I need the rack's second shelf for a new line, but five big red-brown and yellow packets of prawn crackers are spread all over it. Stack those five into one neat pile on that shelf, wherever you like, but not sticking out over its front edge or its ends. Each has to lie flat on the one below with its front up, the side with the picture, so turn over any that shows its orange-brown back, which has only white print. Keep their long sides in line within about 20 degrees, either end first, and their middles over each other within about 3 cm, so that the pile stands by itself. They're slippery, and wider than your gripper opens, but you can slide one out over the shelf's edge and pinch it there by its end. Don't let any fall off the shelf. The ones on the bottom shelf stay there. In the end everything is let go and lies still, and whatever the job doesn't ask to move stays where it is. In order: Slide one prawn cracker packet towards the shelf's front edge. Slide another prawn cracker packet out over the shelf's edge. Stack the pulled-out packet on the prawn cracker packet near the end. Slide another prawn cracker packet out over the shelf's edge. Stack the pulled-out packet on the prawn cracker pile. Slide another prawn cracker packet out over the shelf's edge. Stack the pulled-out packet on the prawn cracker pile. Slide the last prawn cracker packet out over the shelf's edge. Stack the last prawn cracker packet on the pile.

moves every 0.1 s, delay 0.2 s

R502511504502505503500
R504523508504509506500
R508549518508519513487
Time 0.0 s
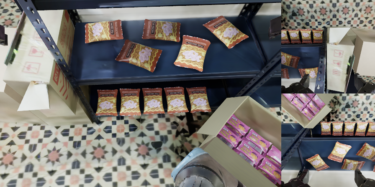C563 R582584331501587549400504496088 L416586324499589546400501496087

R512571526511527519487
R514588537514534524477
R514599545515537528477
R512603555516538531478
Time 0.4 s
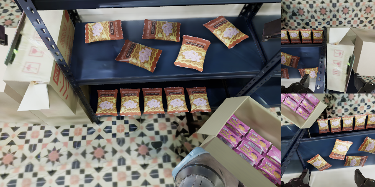C563 R583594335501585553401495510082 L416586324499589546400501496087

R510604561516537533479
R506601568516535534477
R503599573515533534478
R503594579515530534477
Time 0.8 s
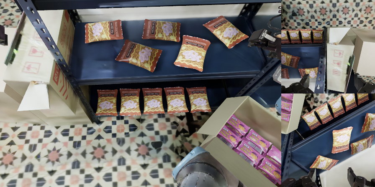C563 R587618349499577564413468537060 L416586324499589546400501496087

R503590583514528534478
R507584589513525534479
R510579593512523533480
R517570599511520531482
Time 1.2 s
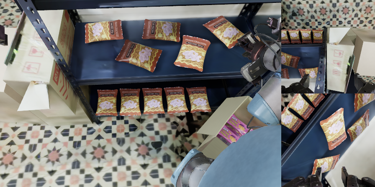C563 R589640368497568573438441552037 L416586324499589546400501496087

R522564603511518529483
R528555607510515527485
R532549610509513525486
R532543606508511522488
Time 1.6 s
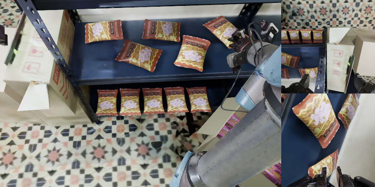C563 R593657392494560580465423554019 L416586324499589546400501496087

R532539602507509520489
R523535583505506515492
R515532565503504511493
R508524543502502506500
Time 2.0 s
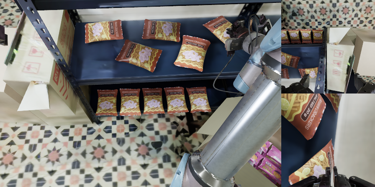C563 R600667417491553585486415551006 L416586324499589546400501496087

R503516525501501503500
R501509514
R500505507
R500502503
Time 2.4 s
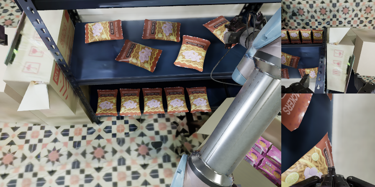C563 R603674430490550586493414550001 L416586324499589546400501496087

R500501502
hold
hold
hold
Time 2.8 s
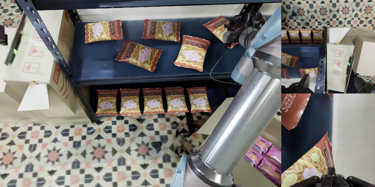C563 R603674431490550586494413550001 L416586324499589546400501496087

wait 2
R502504499
R504507500
R505511500
R507512501
R506514500
R504515500
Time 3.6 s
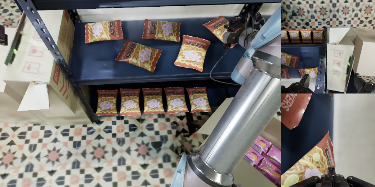C563 R603676431490550586494414550001 L416586324499589546400501496087

R503515500
R502516500
R502512500
R502508500
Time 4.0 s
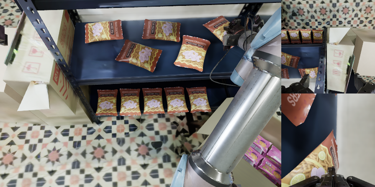C563 R604679431490550586494414550001 L416586324499589546400501496087

R501505500
R501504499
R501503499
R501503499
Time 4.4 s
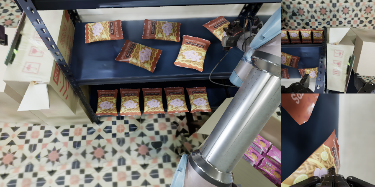C563 R604681431490550586493413549000 L416586324499589546400501496087

R501503499
R501503499
R502503489499506501500
R503503480499512501500
R504503464499522501500
R504503451499530501500
R504502441499536501500
R504502435500539501500
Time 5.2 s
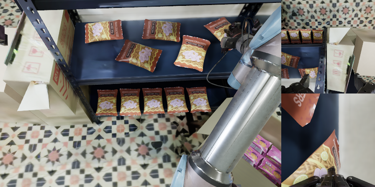C563 R605681428497550587498413550000 L416586324499589546400501496087

R504502437500537501500
R504502441500534500500
R503502454499525500500
R502502466499516500500
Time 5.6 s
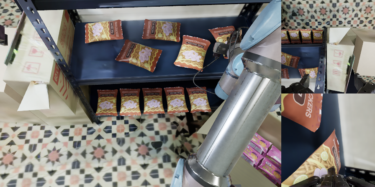C563 R606681414523550584513413548000 L416586324499589546400501496087

R501495478499509500500
R500488487499505501500
R500483493
R500478497
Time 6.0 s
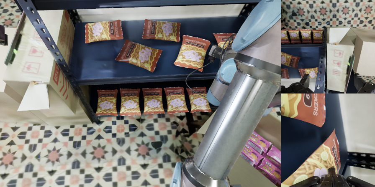C563 R607681405537550579521413545000 L416586324499589546400501496087

R500481499
R500486499
R500492499
R500495499
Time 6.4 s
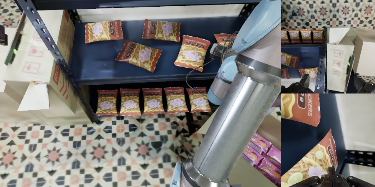C563 R607677404538551578522414545000 L416586324499589546400501496087

R500497499
R500498500
hold
hold
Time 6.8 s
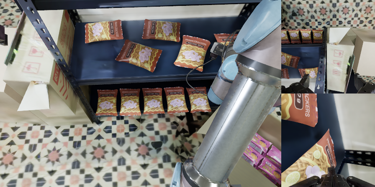C563 R607676404538551578522414545000 L416586324499589546400501496087

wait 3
R487498496501499499500
R475495493501498499500
R447492486501495499500
R423490479501493499500
R403492476500492500500
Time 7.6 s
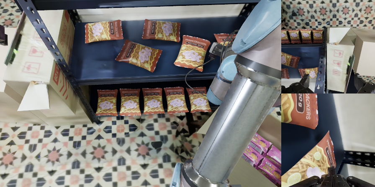C563 R605675403537550578522413545000 L416586324499589546400501496087

R389495475500491500500
R394499483500492500500
R402503492500493500500
R430509502500495500500
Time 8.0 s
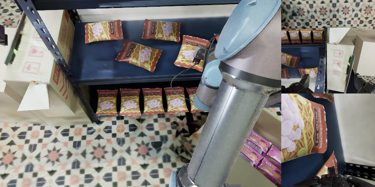C563 R587673399533550580519413546000 L416586324499589546400501496087

R455514510500496500500
R475514510
R488511508
R494507505
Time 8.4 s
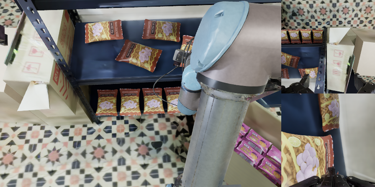C563 R565674397529550582516413547000 L416586324499589546400501496087

R497504503
R499503502
R500502501
hold
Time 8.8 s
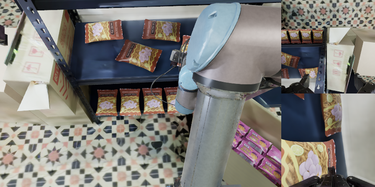C563 R563676398528550582516413547000 L416586324499589546400501496087

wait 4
R500505500
R499510501500501500500
R499515501
R499517501
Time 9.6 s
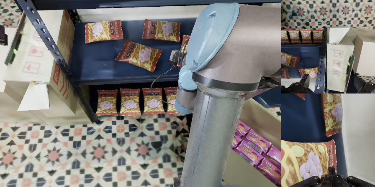C563 R563677399528550582516413547000 L416586324499589546400501496087

R501513492500498500500
R503509482500494500500
R507505465500488500500
R511504451499483500500
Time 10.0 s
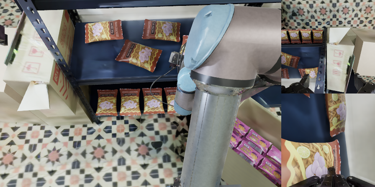C563 R563680398528550582516413547000 L416586324499589546400501496087

R511502448499483500500
R510501450499484500500
R507501461499488500500
R505501472500492500500
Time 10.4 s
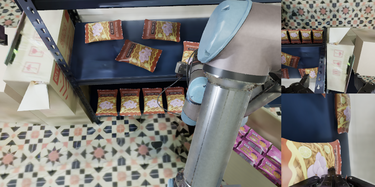C563 R565681389518550585510413549000 L416586324499589546400501496087

R503492482505496499500
R501484489511498498500
R498480480517499497500
R495479469522500497500
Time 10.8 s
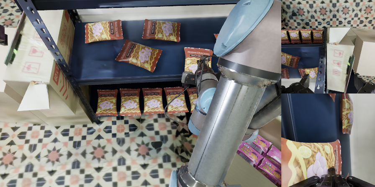C563 R567681382511549587506413548000 L416586324499589546400501496087

R492484450526500496500
R489489435529500496500
R488497429529500496500
R488504428529500496500
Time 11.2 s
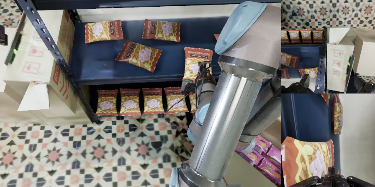C563 R566676375512533594504406533000 L416586324499589546400501496087

R489508438524500497500
R491510448520500497500
R493516465514500498514
R496522478509500499507
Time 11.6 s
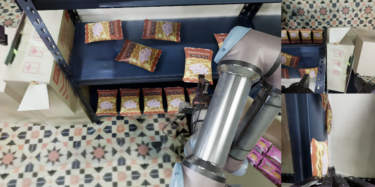C563 R564676359513510599501400510000 L416586324499589546400501496087

R498526490505500499540
R499528497502500500540
R500522500501500500534
R500515501500500500538
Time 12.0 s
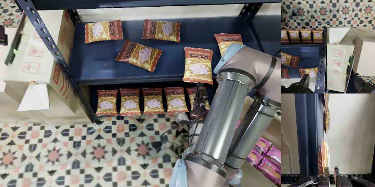C563 R563680352513501599500400501013 L416586324499589546400501496087

R500509501500500500523
R500504500500500500508
R500502500
hold
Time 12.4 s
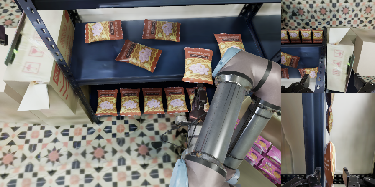C563 R563685352513500599500400500047 L416586324499589546400501496087

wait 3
R501500508
R502500517
R504499530
R506498540
R506498541
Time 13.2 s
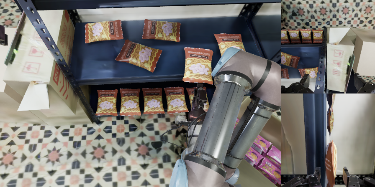C563 R563686354513500599500400500047 L416586324499589546400501496087

R506498539
R504498529500500500460
R503498521500500500460
R501498513500500500460
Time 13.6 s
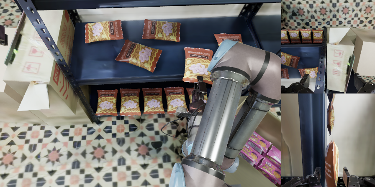C563 R564686362513500599500400500047 L416586324499589546400501496087

R501498507
R500498504500500500470
R500499502500500500482
R500499501500500500482
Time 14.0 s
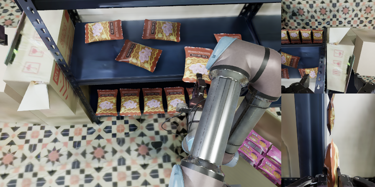C563 R565686367513500599500400500019 L416586324499589546400501496087

R500499501501500500482
hold
R501487500
R501476500
R520463505499498500490
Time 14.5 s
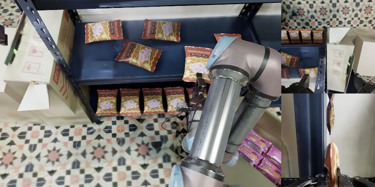C563 R565686367513500599500400500019 L416586324499589546400501496087

R539456510497496500490
R565458522494493500490
R584462532492491501490
R596473542491489501490
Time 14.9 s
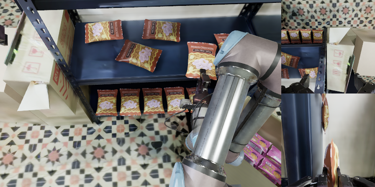C563 R567679368512500599500400500019 L416586324499589546400501496087

R603481549490488501490
R597491549491488501490
R588498546492489500490
R565508534494491500490
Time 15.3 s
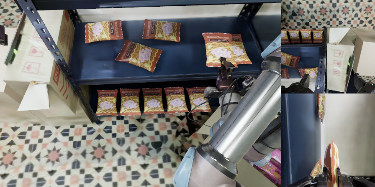C563 R590671380503508600500400508019 L416586324499589546400501496087

R544516523496494500490
R526516513498497500490
R513513506
R506510502
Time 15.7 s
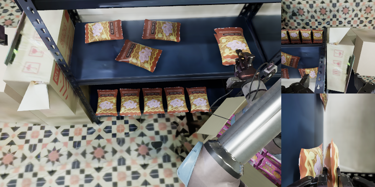C563 R607672389495513599499401513019 L416586324499589546400501496087

R503506500
R502504500
R501503499
R501503499
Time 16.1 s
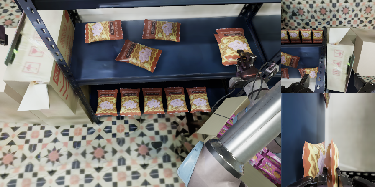C563 R609674390494514599499401514019 L416586324499589546400501496087

hold
hold
hold
hold
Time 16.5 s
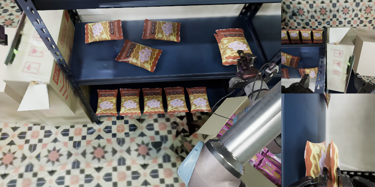C563 R609675390494514599499401514019 L416586324499589546400501496087

hold
hold
R499499500500500500521
R499498499500500500521
R499498499500500500521
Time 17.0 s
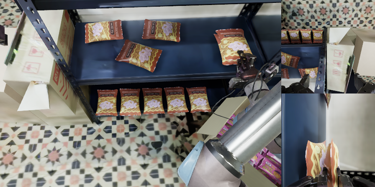C563 R609675390494514599499401514019 L416586324499589546400501496087

R500498498500500500521
R500497494500500500512
R501497490
R501496476
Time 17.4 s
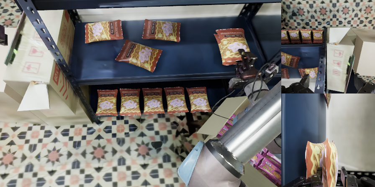C563 R609675390494514599499401514040 L416586324499589546400501496087

R502496464
R502496461
R502496462
R501497472
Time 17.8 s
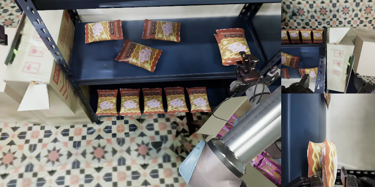C563 R610674385494514599499401514039 L416586324499589546400501496087

R500499482
R500500490
R500500495
R500500497
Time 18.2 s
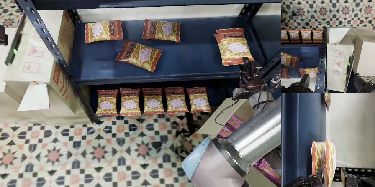C563 R610674378494514599499401514039 L416586324499589546400501496087

hold
hold
hold
hold
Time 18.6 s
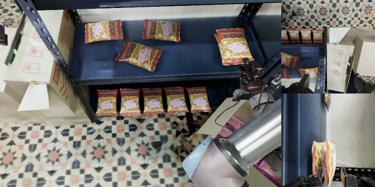C563 R610673377494514599499401514039 L416586324499589546400501496087

hold
R487500499499496500500
R475500498497492500500
R446501495494484499492
R421499493491478498492
R399499496490473497487
R385499500489469497487
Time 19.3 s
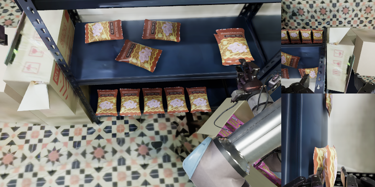C563 R604674376488517598498401517039 L416586324499589546400501496087

R378499507489468496489
R375499513488467496490
R373499518489467495489
R373499522489468494490
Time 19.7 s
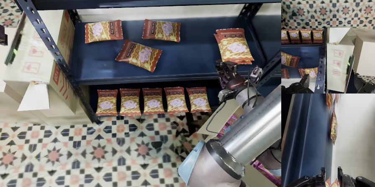C563 R582674375469525592492403523027 L416586324499589546400501496087

R373499524490468493490
R374498526491468492490
R374497528491468491490
R375496528492468491491
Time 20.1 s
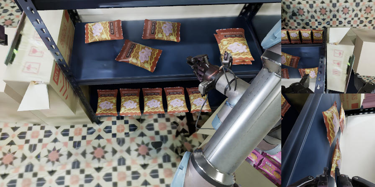C563 R548674380445536575479407529016 L416586324499589546400501496087

R381496528493470491491
R387496527494472492492
R410502523496479494494
R430508520498485495494
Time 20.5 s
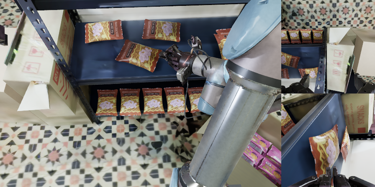C563 R519675387430545556465411529006 L416586324499589546400501496087

R455508514499491497500
R473508509499495498500
R486505505
R493502503
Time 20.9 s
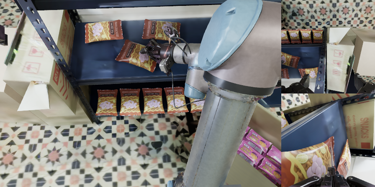C563 R501676391425549544457413525001 L416586324499589546400501496087

R496501501
R498500501
hold
hold
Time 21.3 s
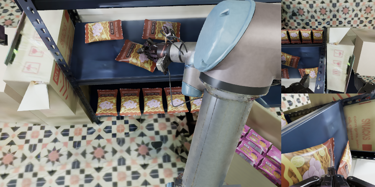C563 R498677392425550543456413525001 L416586324499589546400501496087

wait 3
R500505500
R500511501
R500515501
R500517501
R507513496500507500500
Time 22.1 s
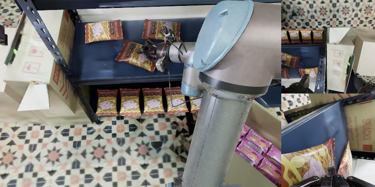C563 R498678392425550542456414525001 L416586324499589546400501496087

R514509491500514500500
R525506483500523500500
R534504478500530500500
R540502474500535501500
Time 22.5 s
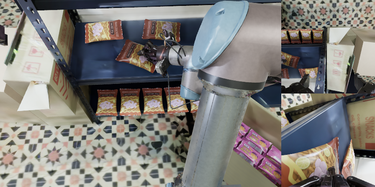C563 R499681392427550546457414526001 L416586324499589546400501496087

R544501471500538501500
R546501470500540501500
R547501469500541501500
R543501470500538501500
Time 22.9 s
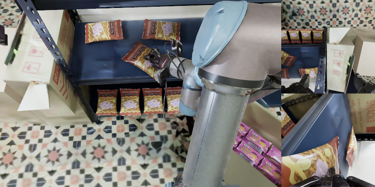C563 R508681386442550564466413536000 L416586324499589546400501496087

R541501472500534501500
R531501477499525501500
R523501483499516501500
R514493488505507502500
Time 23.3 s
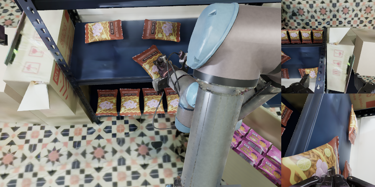C563 R518681380465550579479413545000 L416586324499589546400501496087

R508485492510500504500
R510480483516494506500
R514478472521490508500
R523483453526487510500
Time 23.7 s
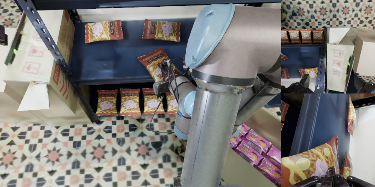C563 R523680377471546584485411544000 L416586324499589546400501496087

R530489436529486512500
R531498432529489512500
R530505431527492512500
R523509443522495509500
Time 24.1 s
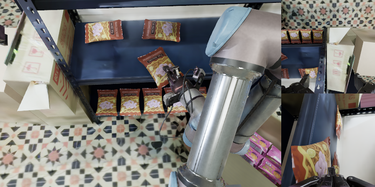C563 R528676368460526588490403524000 L416586324499589546400501496087

R517511454517497507500
R510518470511498504514
R505524482506499502507
R501527491503500501540
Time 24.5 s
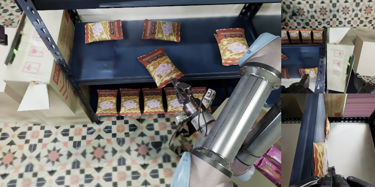C563 R535677354454504588498400504000 L416586324499589546400501496087

R500529498501500501540
R499522500501500501534
R499515501500500500538
R499508500500500500523
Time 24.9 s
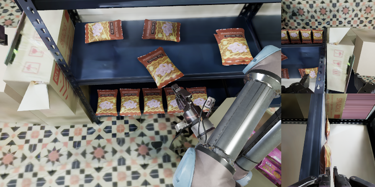C563 R536683351453500588500400500016 L416586324499589546400501496087

R499504500500500500508
hold
hold
hold
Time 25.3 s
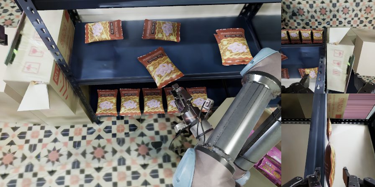C563 R536685352453500588500400500047 L416586324499589546400501496087

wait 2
R498499508
R495499516
R491499529
R487498539
R486498540
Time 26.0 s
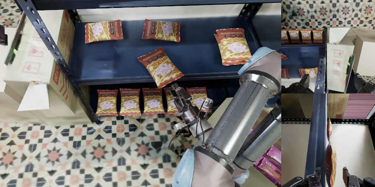C563 R535686352453500588500400500047 L416586324499589546400501496087

R487498538
R490498529500500500460
R493498520500500500460
R496498512500500500460
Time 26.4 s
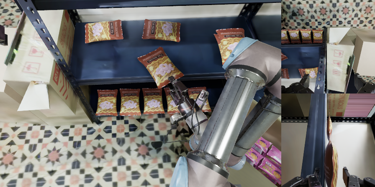C563 R532686362453500588500400500047 L416586324499589546400501496087

R498498507
R499499504500500499470
R499499502501500499483
R500499501501500499483
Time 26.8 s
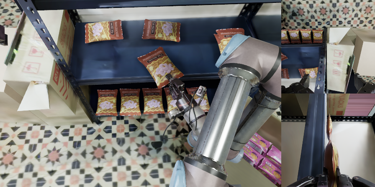C563 R530686365453500588500400500017 L416586324499589546400501496087

R500499501501500500483
hold
hold
R501490499
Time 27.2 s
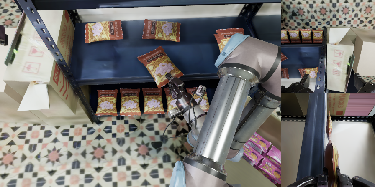C563 R530686366453500588500400500018 L416586324499589546400501496087

R501480499
R515473504499503500490
R530469508499505500490
R554470515498510500490
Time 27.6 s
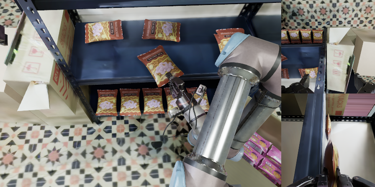C563 R530683366453499588500400499017 L416586324499589546400501496087

R574473521498513500490
R590475525498516500490
R600477528498518500490
R606478529498519500490
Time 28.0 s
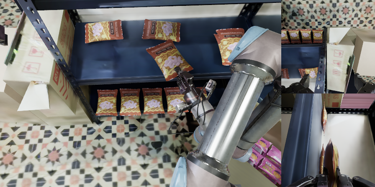C563 R541676370459500591500400500017 L416586324499589546400501496087

R609478530498519500490
R611478530499519499490
R612478531499519499490
R610478530499519499490
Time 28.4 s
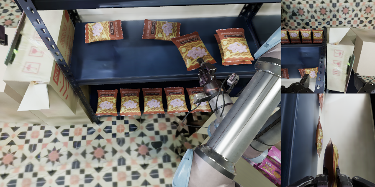C563 R566671377474501596500400502017 L416586324499589546400501496087

R607479529499519500490
R594484525498517500490
R582490522499515500490
R559502515499510500490
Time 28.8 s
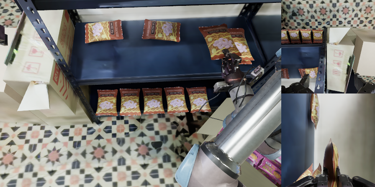C563 R592665385489502599500400502017 L416586324499589546400501496087

R539512510499507500490
R522513505499504500490
R512512502
R506509501
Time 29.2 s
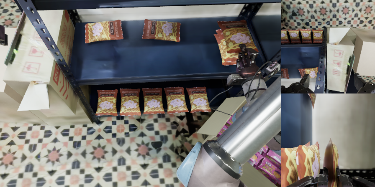C563 R607664390499503600500400503017 L416586324499589546400501496087

R503506500
R502504500
R501504500
R501503499
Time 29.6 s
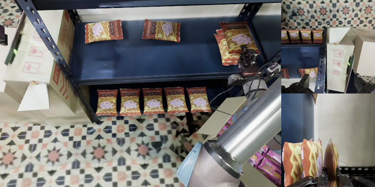C563 R609666390500503600500400503017 L416586324499589546400501496087

R500502499
hold
hold
hold
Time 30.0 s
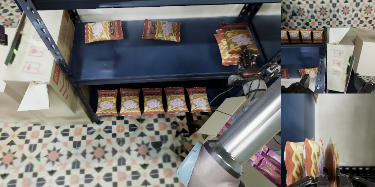C563 R609667390500504600500400504017 L416586324499589546400501496087

hold
R500499500500500500517
R500499499500500500517
R500498499501500500517
R500498498501500500517
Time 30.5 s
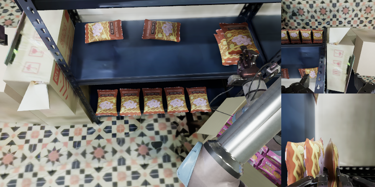C563 R609667390500504600500400504017 L416586324499589546400501496087

R500498494501500500509
R500498490
R500498477
R499498465
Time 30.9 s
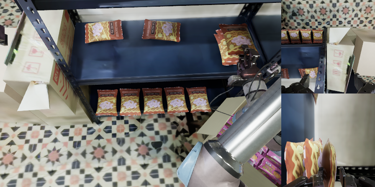C563 R609667390500503600500400503034 L416586324499589546400501496087

R499498461
R499498462
R499499472
R499499482
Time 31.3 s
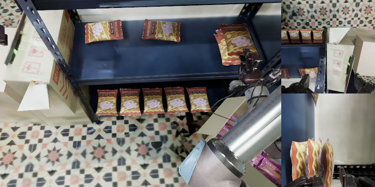C563 R609666384500503600500400503034 L416586324499589546400501496087

R500500490
R500501495
R500501498
hold
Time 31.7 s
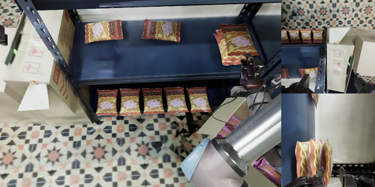C563 R609665377500503600500400503034 L416586324499589546400501496087

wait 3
R489500497498497500500
R477499494496495500500
R450499489492488500493
R427497485488483499493
R407499497485478498488
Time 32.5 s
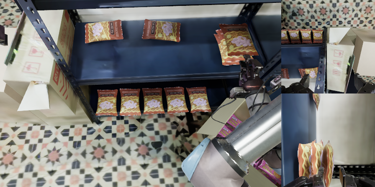C563 R607666376499505600500400505034 L416586324499589546400501496087

R395500510483475497488
R393503531482473496489
R394506548482473495490
R399509563482473494490
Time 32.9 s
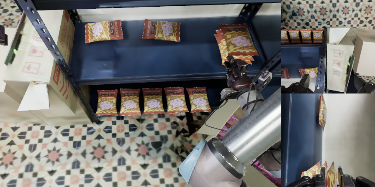C563 R588666375483516597497401516025 L416586324499589546400501496087

R403509573483474493490
R408509581485475493491
R411508586486476493491
R415508590488477493492
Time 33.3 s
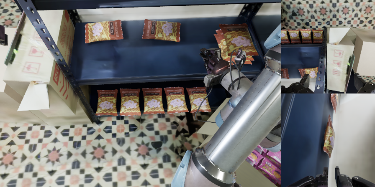C563 R563669388463532587488405529015 L416586324499589546400501496087

R419507593489478493493
R425508591491479493494
R430509587492481494495
R444514570494486495495
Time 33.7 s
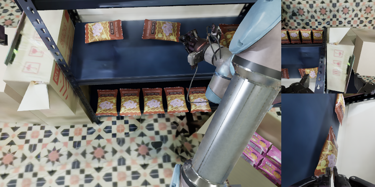C563 R545671407451542576478409536008 L416586324499589546400501496087

R456516554496490497495
R471513534498494498500
R482509520499497499500
R490505511
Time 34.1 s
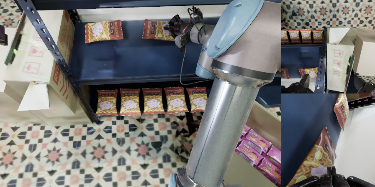C563 R529675427442549565468413537002 L416586324499589546400501496087

R494502506
R497501503
R498500502
hold
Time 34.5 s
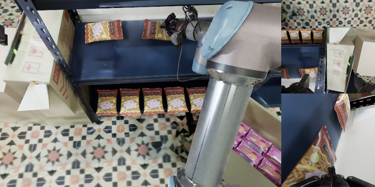C563 R525677430441550564466413537001 L416586324499589546400501496087

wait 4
R500505500
R500511500
R500515500
R500517500
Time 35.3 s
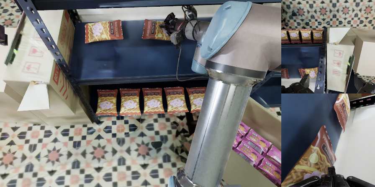C563 R525677431441550564466413537001 L416586324499589546400501496087

R502513492500506500500
R504509485500513500500
R506506472500522500500
R508504462500529500500
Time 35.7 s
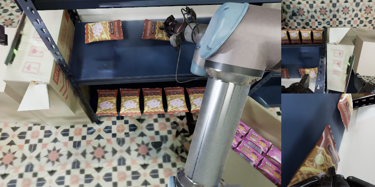C563 R525680431442550565467413537001 L416586324499589546400501496087

R511501453500536500500
R512501447500540500500
R514501442500542500500
R514501440500544501500
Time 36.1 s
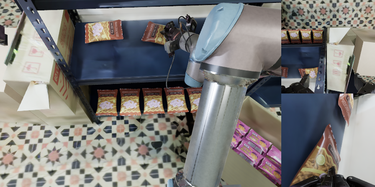C563 R526681425455550574474413542000 L416586324499589546400501496087

R515501438500544501500
R515501437500545501500
R515501436500545501500
R515501436500545500500
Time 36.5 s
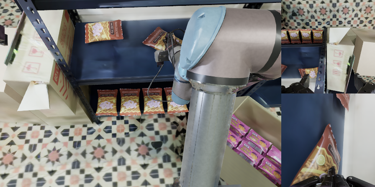C563 R530681412483550585490413549000 L416586324499589546400501496087

R515501436500545500500
R514501436500544500500
R513501439499541500500
R512501443499538499500
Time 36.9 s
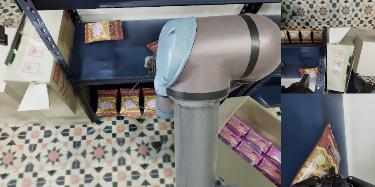C563 R534681396520550585512413548000 L416586324499589546400501496087

R509501455499528499500
R507501466499518499500
R504496479503506497500
R502490488506497495500
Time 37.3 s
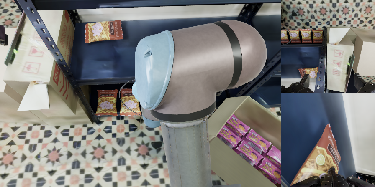C563 R537681384543550575526413543000 L416586324499589546400501496087

R501484487511485493500
R501480484515476491500
R501481473518466492500
R502483463520458492500
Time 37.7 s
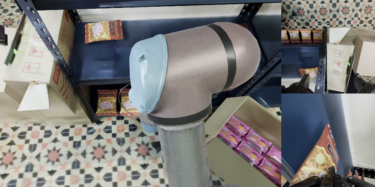C563 R537679379546545576524411539000 L416586324499589546400501496087

R502487451522456493500
R501489442524455493500
R500495436526465494500
R499501433527474495500
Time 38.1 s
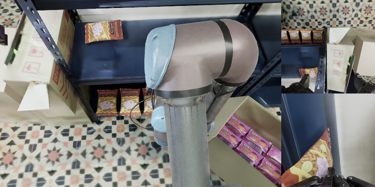C563 R538677373525533591511406531000 L416586324499589546400501496087

R498504439524483496500
R498507448520490497500
R499514463514495498514
R499520477509498499507
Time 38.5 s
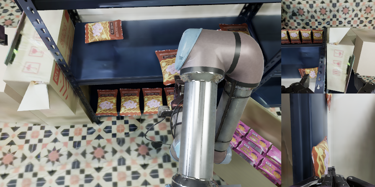C563 R539677358498510600501400510000 L416586324499589546400501496087

R500525489505499500540
R500527497502500500540
R500521500501500500534
R500514501500500500538
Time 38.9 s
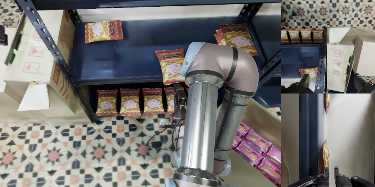C563 R539681351495501600500400501011 L416586324499589546400501496087

R500508501500500500523
R500504500500500500508
R500502500
hold
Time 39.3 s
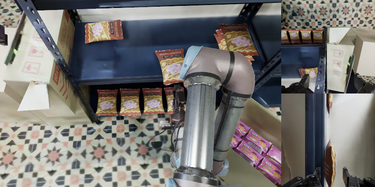C563 R539685351495500600500400500047 L416586324499589546400501496087

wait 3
R501500508
R502499516
R504499529
R505498540
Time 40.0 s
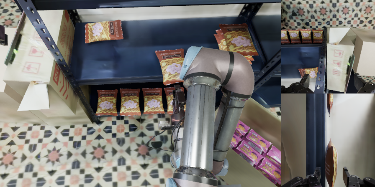C563 R539686351495500600500400500047 L416586324499589546400501496087

R506498541
R505498539
R504497529501500500460
R502497521501500500460
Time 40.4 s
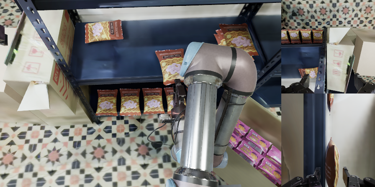C563 R540686359495500600500400500047 L416586324499589546400501496087

R501498513500500500460
R501498507
R500498504500500500470
R500498502500500500483
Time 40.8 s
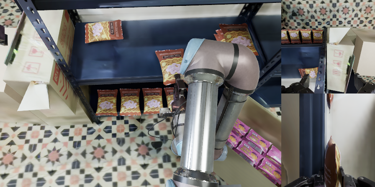C563 R541686365495500600500400500025 L416586324499589546400501496087

R500498501500500500483
R500499501500500500483
hold
hold
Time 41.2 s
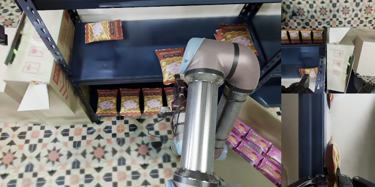C563 R541686366495500600500400500018 L416586324499589546400501496087

R501488500
R501477500
R519460503
R536447506500502500490
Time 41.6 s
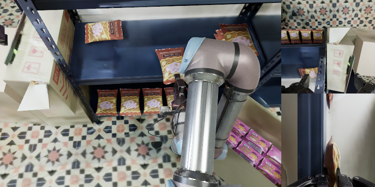C563 R541685366495500600500400500018 L416586324499589546400501496087

R559441512499503500490
R577439517499504500490
R591445523498505500490
R600451528498505500490
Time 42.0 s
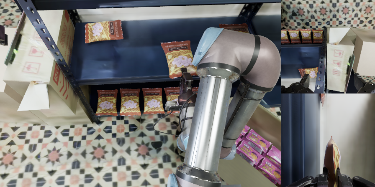C563 R548673368496500600500400500018 L416586324499589546400501496087

R606459533498505500490
R609464536498505500490
R611471538499505500490
R611476540499505499490
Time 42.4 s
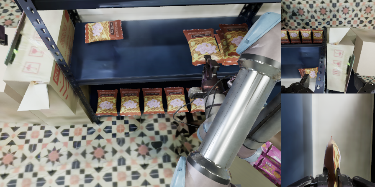C563 R567662374500502600500400502018 L416586324499589546400501496087

R601486536499505499490
R590493533499504499490
R565505524499503500490
R543515516
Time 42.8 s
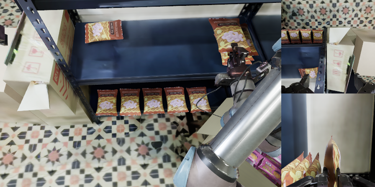C563 R596655385504503600500400503018 L416586324499589546400501496087

R525515509
R513514504
R507509502
R503506500
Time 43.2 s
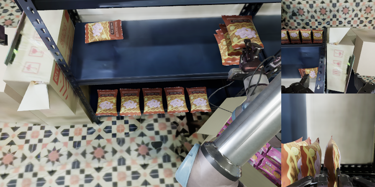C563 R608657390506503600500400503018 L416586324499589546400501496087

R502504500
R501503500
R501502500
hold
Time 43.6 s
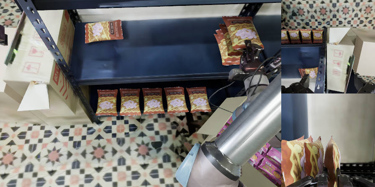C563 R609658390506503600500400503018 L416586324499589546400501496087

hold
hold
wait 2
R500499499500500500517
R500499499500500500517
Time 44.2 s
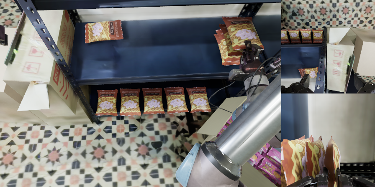C563 R610659390506504600500400504018 L416586324499589546400501496087

R499499498500500500517
R499499498500500500517
R499498493500500500509
R499497489
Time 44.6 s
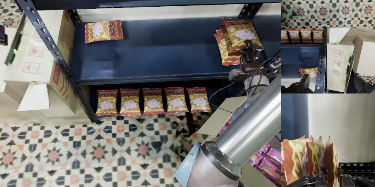C563 R610659390506504600500400504030 L416586324499589546400501496087

R498497476
R497496464
R497496461
R497496462
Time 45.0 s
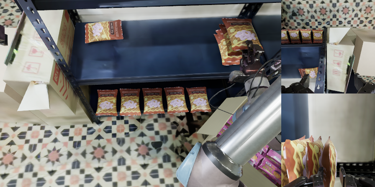C563 R609659387506504600500400504035 L416586324499589546400501496087

R497497472
R498498482
R499499490
R499500495
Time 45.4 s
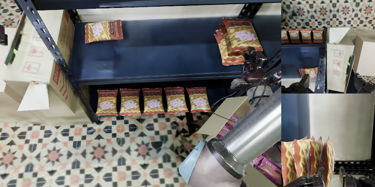C563 R609658379506504600500400504035 L416586324499589546400501496087

R499500498
R500501499
hold
hold
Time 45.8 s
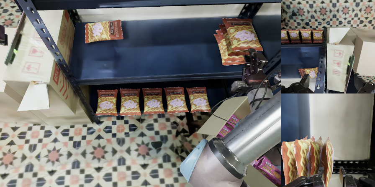C563 R609657377506504600500400504035 L416586324499589546400501496087

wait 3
R488501500499497500500
R477503499498495500500
R449506496495488500496
R426509492493482500500
R405510496491478499492
R392511500490475499492
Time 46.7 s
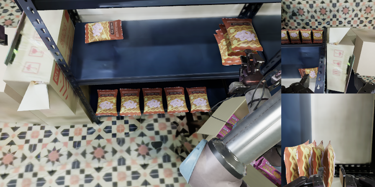C563 R604659376502506600500400506035 L416586324499589546400501496087

R385510510489474498493
R382510519489474498493
R383509529490474497494
R384508536490475497494
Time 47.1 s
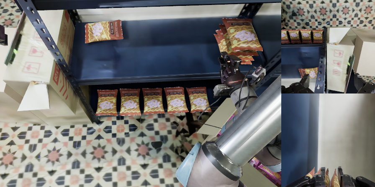C563 R579662376483514598498401514027 L416586324499589546400501496087

R386507543491476496494
R387507548491477496495
R389506552492478495494
R389505554492478495495
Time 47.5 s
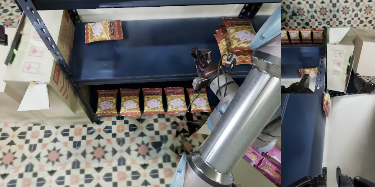C563 R555664383465522591493402520021 L416586324499589546400501496087

R390505555492478495494
R389505555492478495494
R389506554493478494495
R389506553493477494495
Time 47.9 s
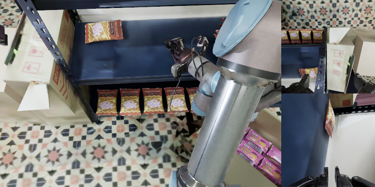C563 R525666397448531580484405526015 L416586324499589546400501496087

R389507551493477493495
R388510550493477493495
R388511548493477493494
R387512546494476492494
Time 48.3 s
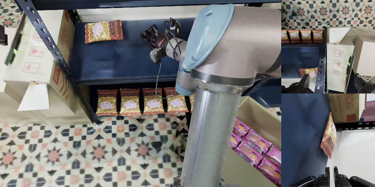C563 R502668408438537569475407527011 L416586324499589546400501496087

R392514542494478492495
R398515539495479493495
R418517531496484495500
R437519524498489496500
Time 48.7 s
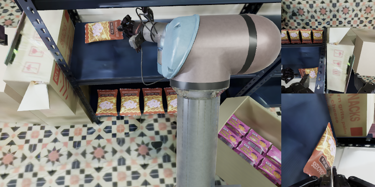C563 R472671421428546552463411526005 L416586324499589546400501496087

R459515515499493498500
R476511509499496499500
R487506505
R494503502
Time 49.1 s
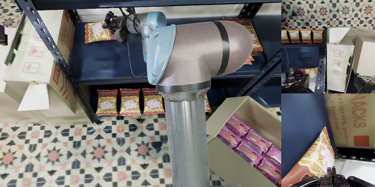C563 R456676427424550542457413524003 L416586324499589546400501496087

R497501501
hold
hold
hold
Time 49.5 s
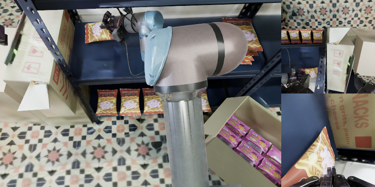C563 R454677428424550541456413524003 L416586324499589546400501496087

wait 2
R500505500
R500511500500501500498
R500515500
R500517501
R508514494500507500498
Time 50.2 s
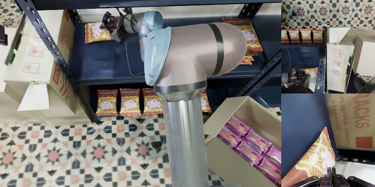C563 R453678428424550541456413524003 L416586324499589546400501496087

R515509487500512500498
R526506476500520500498
R535503468500526500498
R545501460500532500498
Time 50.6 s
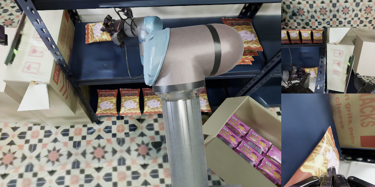C563 R455681427426550545457413526003 L416586324499589546400501496087

R551501454500537500498
R556501450500540500498
R559501447499542500498
R561501445499543500498
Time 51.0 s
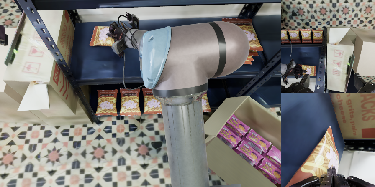C563 R462681420436550559463413533002 L416586324499589546400501496087

R562501444499543501498
R562501443500543501498
R563501443500543501498
R562501442500543500498
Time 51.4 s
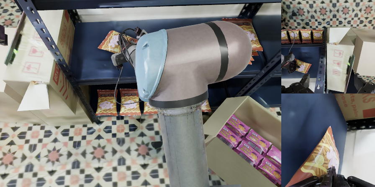C563 R478681407464550579479413545002 L416586324499589546400501496087

R562501442500543500498
R561501443500542500498
R559501444500541500498
R554502449500537500498
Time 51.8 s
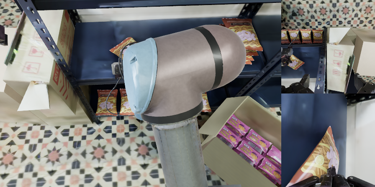C563 R491681395490550586494413549002 L416586324499589546400501496087

R549502453499534500498
R537502464499524500498
R526502474499516499498
R516494483504503498498
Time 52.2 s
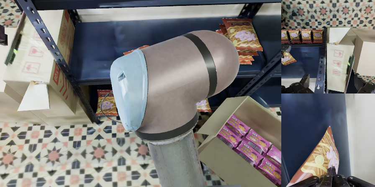C563 R506681382521549584512413548002 L416586324499589546400501496087

R509487490509494496498
R508482482516478496498
R509478473521464496498
R511481458525454497498
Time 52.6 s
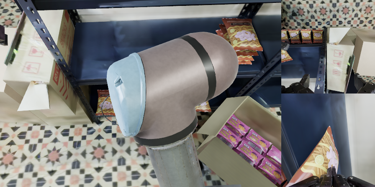C563 R510680377526547584514412545003 L416586324499589546400501496087

R513483446527448498498
R515490434530455500498
R517496425532462501498
R516501428530474502498
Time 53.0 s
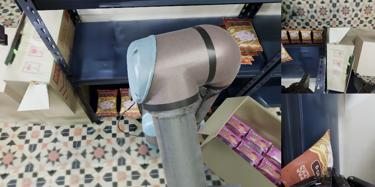C563 R513678371497531595501405531003 L416586324499589546400501496087

R514505434526483503498
R509513451519491502514
R505521468512495501505
R502525484506498501540
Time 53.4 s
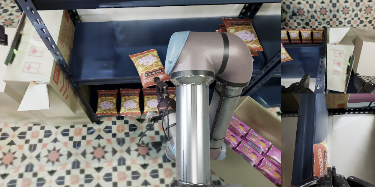C563 R517677357473510596499401510003 L416586324499589546400501496087

R501527494503499501540
R501521499501500500532
R501514500501500500538
R501508501500500500523
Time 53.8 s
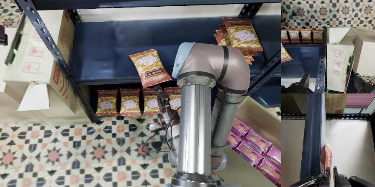C563 R518683350469500595500400500016 L416586324499589546400501496087

R501504500500500500508
hold
hold
hold
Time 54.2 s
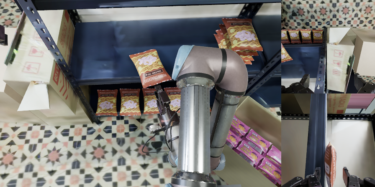C563 R518686350469500595500400500047 L416586324499589546400501496087

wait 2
R499499508
R497499516
R495499529
R492498539
R492498540
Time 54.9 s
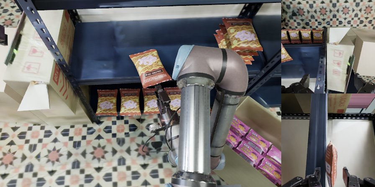C563 R518686351469500595500400500047 L416586324499589546400501496087

R492497538
R494497528501500500460
R495497520501500500460
R497498512500500500460
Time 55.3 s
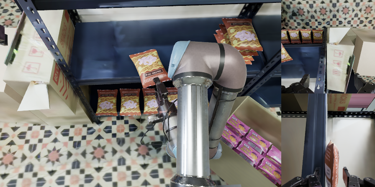C563 R517686360469500595500400500047 L416586324499589546400501496087

R498498507
R498499504500500500470
R499499502500500500483
R499499501500500500483
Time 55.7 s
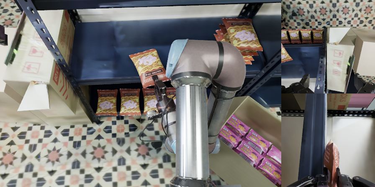C563 R516686364469500595500400500018 L416586324499589546400501496087

R499499500500500500483
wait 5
R500489500
R501478500
R517466504500502500490
R533458507500503500490
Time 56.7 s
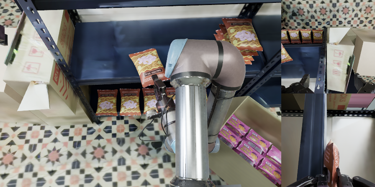C563 R516685364469500595500400500018 L416586324499589546400501496087

R558453512500505500490
R577451516499507500490
R591451520499508500490
R599452522499509500490
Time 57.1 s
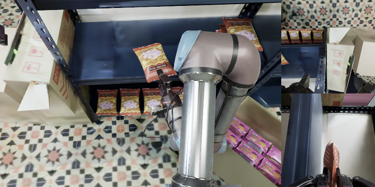C563 R522676366471500596500400500018 L416586324499589546400501496087

R604453525499509500490
R606455526499509500490
R608457528499509500490
R609459529499509500490
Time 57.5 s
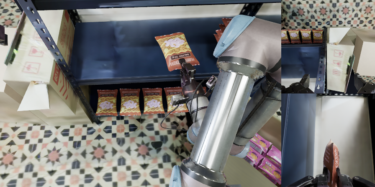C563 R542665371477501597500400501018 L416586324499589546400501496087

R610461529499510500490
R611464530499510500490
R611469529499510500490
R611475528499510500490
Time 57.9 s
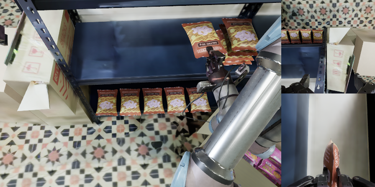C563 R567655379485502599500400502018 L416586324499589546400501496087

R600484524499509500490
R589492521499507500490
R564504515500505500490
R543513510500503500490
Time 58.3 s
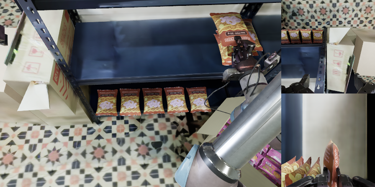C563 R593648386493503600500400503018 L416586324499589546400501496087

R525514505
R513513502
R507508501
R504505500
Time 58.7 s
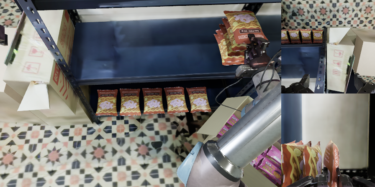C563 R608649390497503600500400503018 L416586324499589546400501496087

R502503500
R502502500
hold
hold
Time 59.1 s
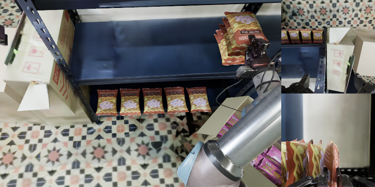C563 R609651390497503600500400503018 L416586324499589546400501496087

hold
hold
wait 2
R499499500500500500517
R499499499500500500517
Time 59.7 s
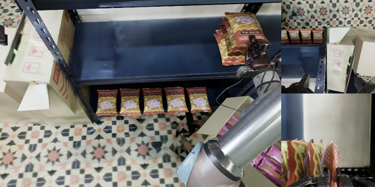C563 R610651390497503600500400503018 L416586324499589546400501496087

R499499499500500500517
R499499498500500500517
R499498493500500500509
R500497488
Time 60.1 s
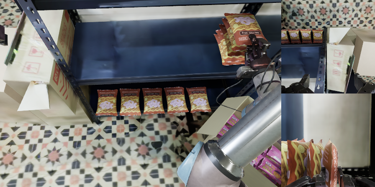C563 R610651390497503600500400503030 L416586324499589546400501496087

R501497472
R501496457
R501496447500500499510
R500495442500500499510
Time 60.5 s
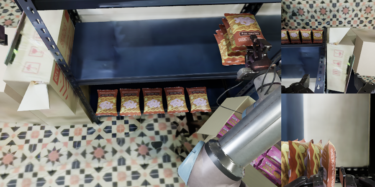C563 R609651387497503600501400503035 L416586324499589546400501496087

R500495445500500499526
R500495449500500499526
R500495453500500500533
R500495456500500500532
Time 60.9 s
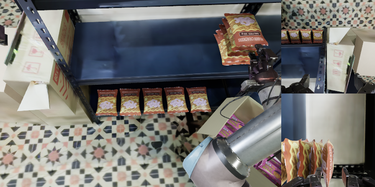C563 R610650374497503600500400503044 L416586324499589546400501496087

R500495460500500500529
R500496464500500500527
R499497474500500500513
R499499483500500500511
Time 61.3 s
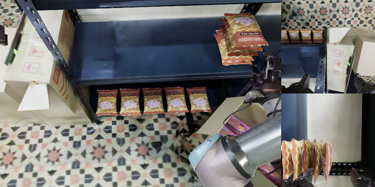C563 R610648363497503600500400503076 L416586324499589546400501496087

R499499491
R500500495
R500500498
hold
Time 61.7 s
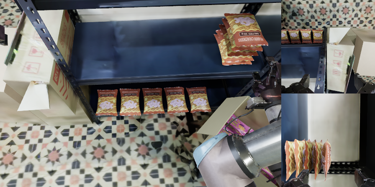C563 R610648358497503600500400503088 L416586324499589546400501496087

hold
hold
hold
hold
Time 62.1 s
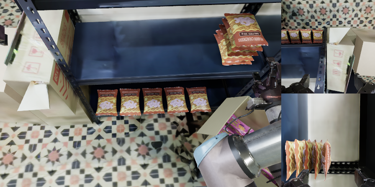C563 R610648358497503600500400503088 L416586324499589546400501496087

hold
hold
hold
hold
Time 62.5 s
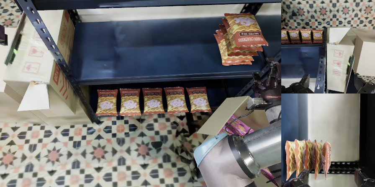C563 R610648358497503600500400503088 L416586324499589546400501496087

hold
hold
hold
hold
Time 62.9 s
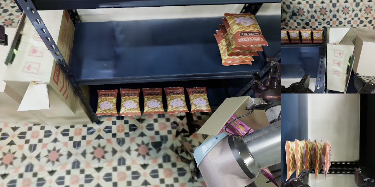C563 R610648358497503600500400503088 L416586324499589546400501496087

hold
hold
hold
hold
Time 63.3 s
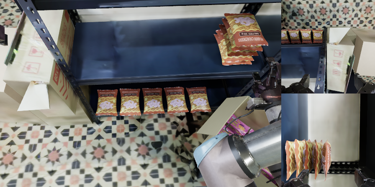C563 R610648358497503600500400503088 L416586324499589546400501496087

done
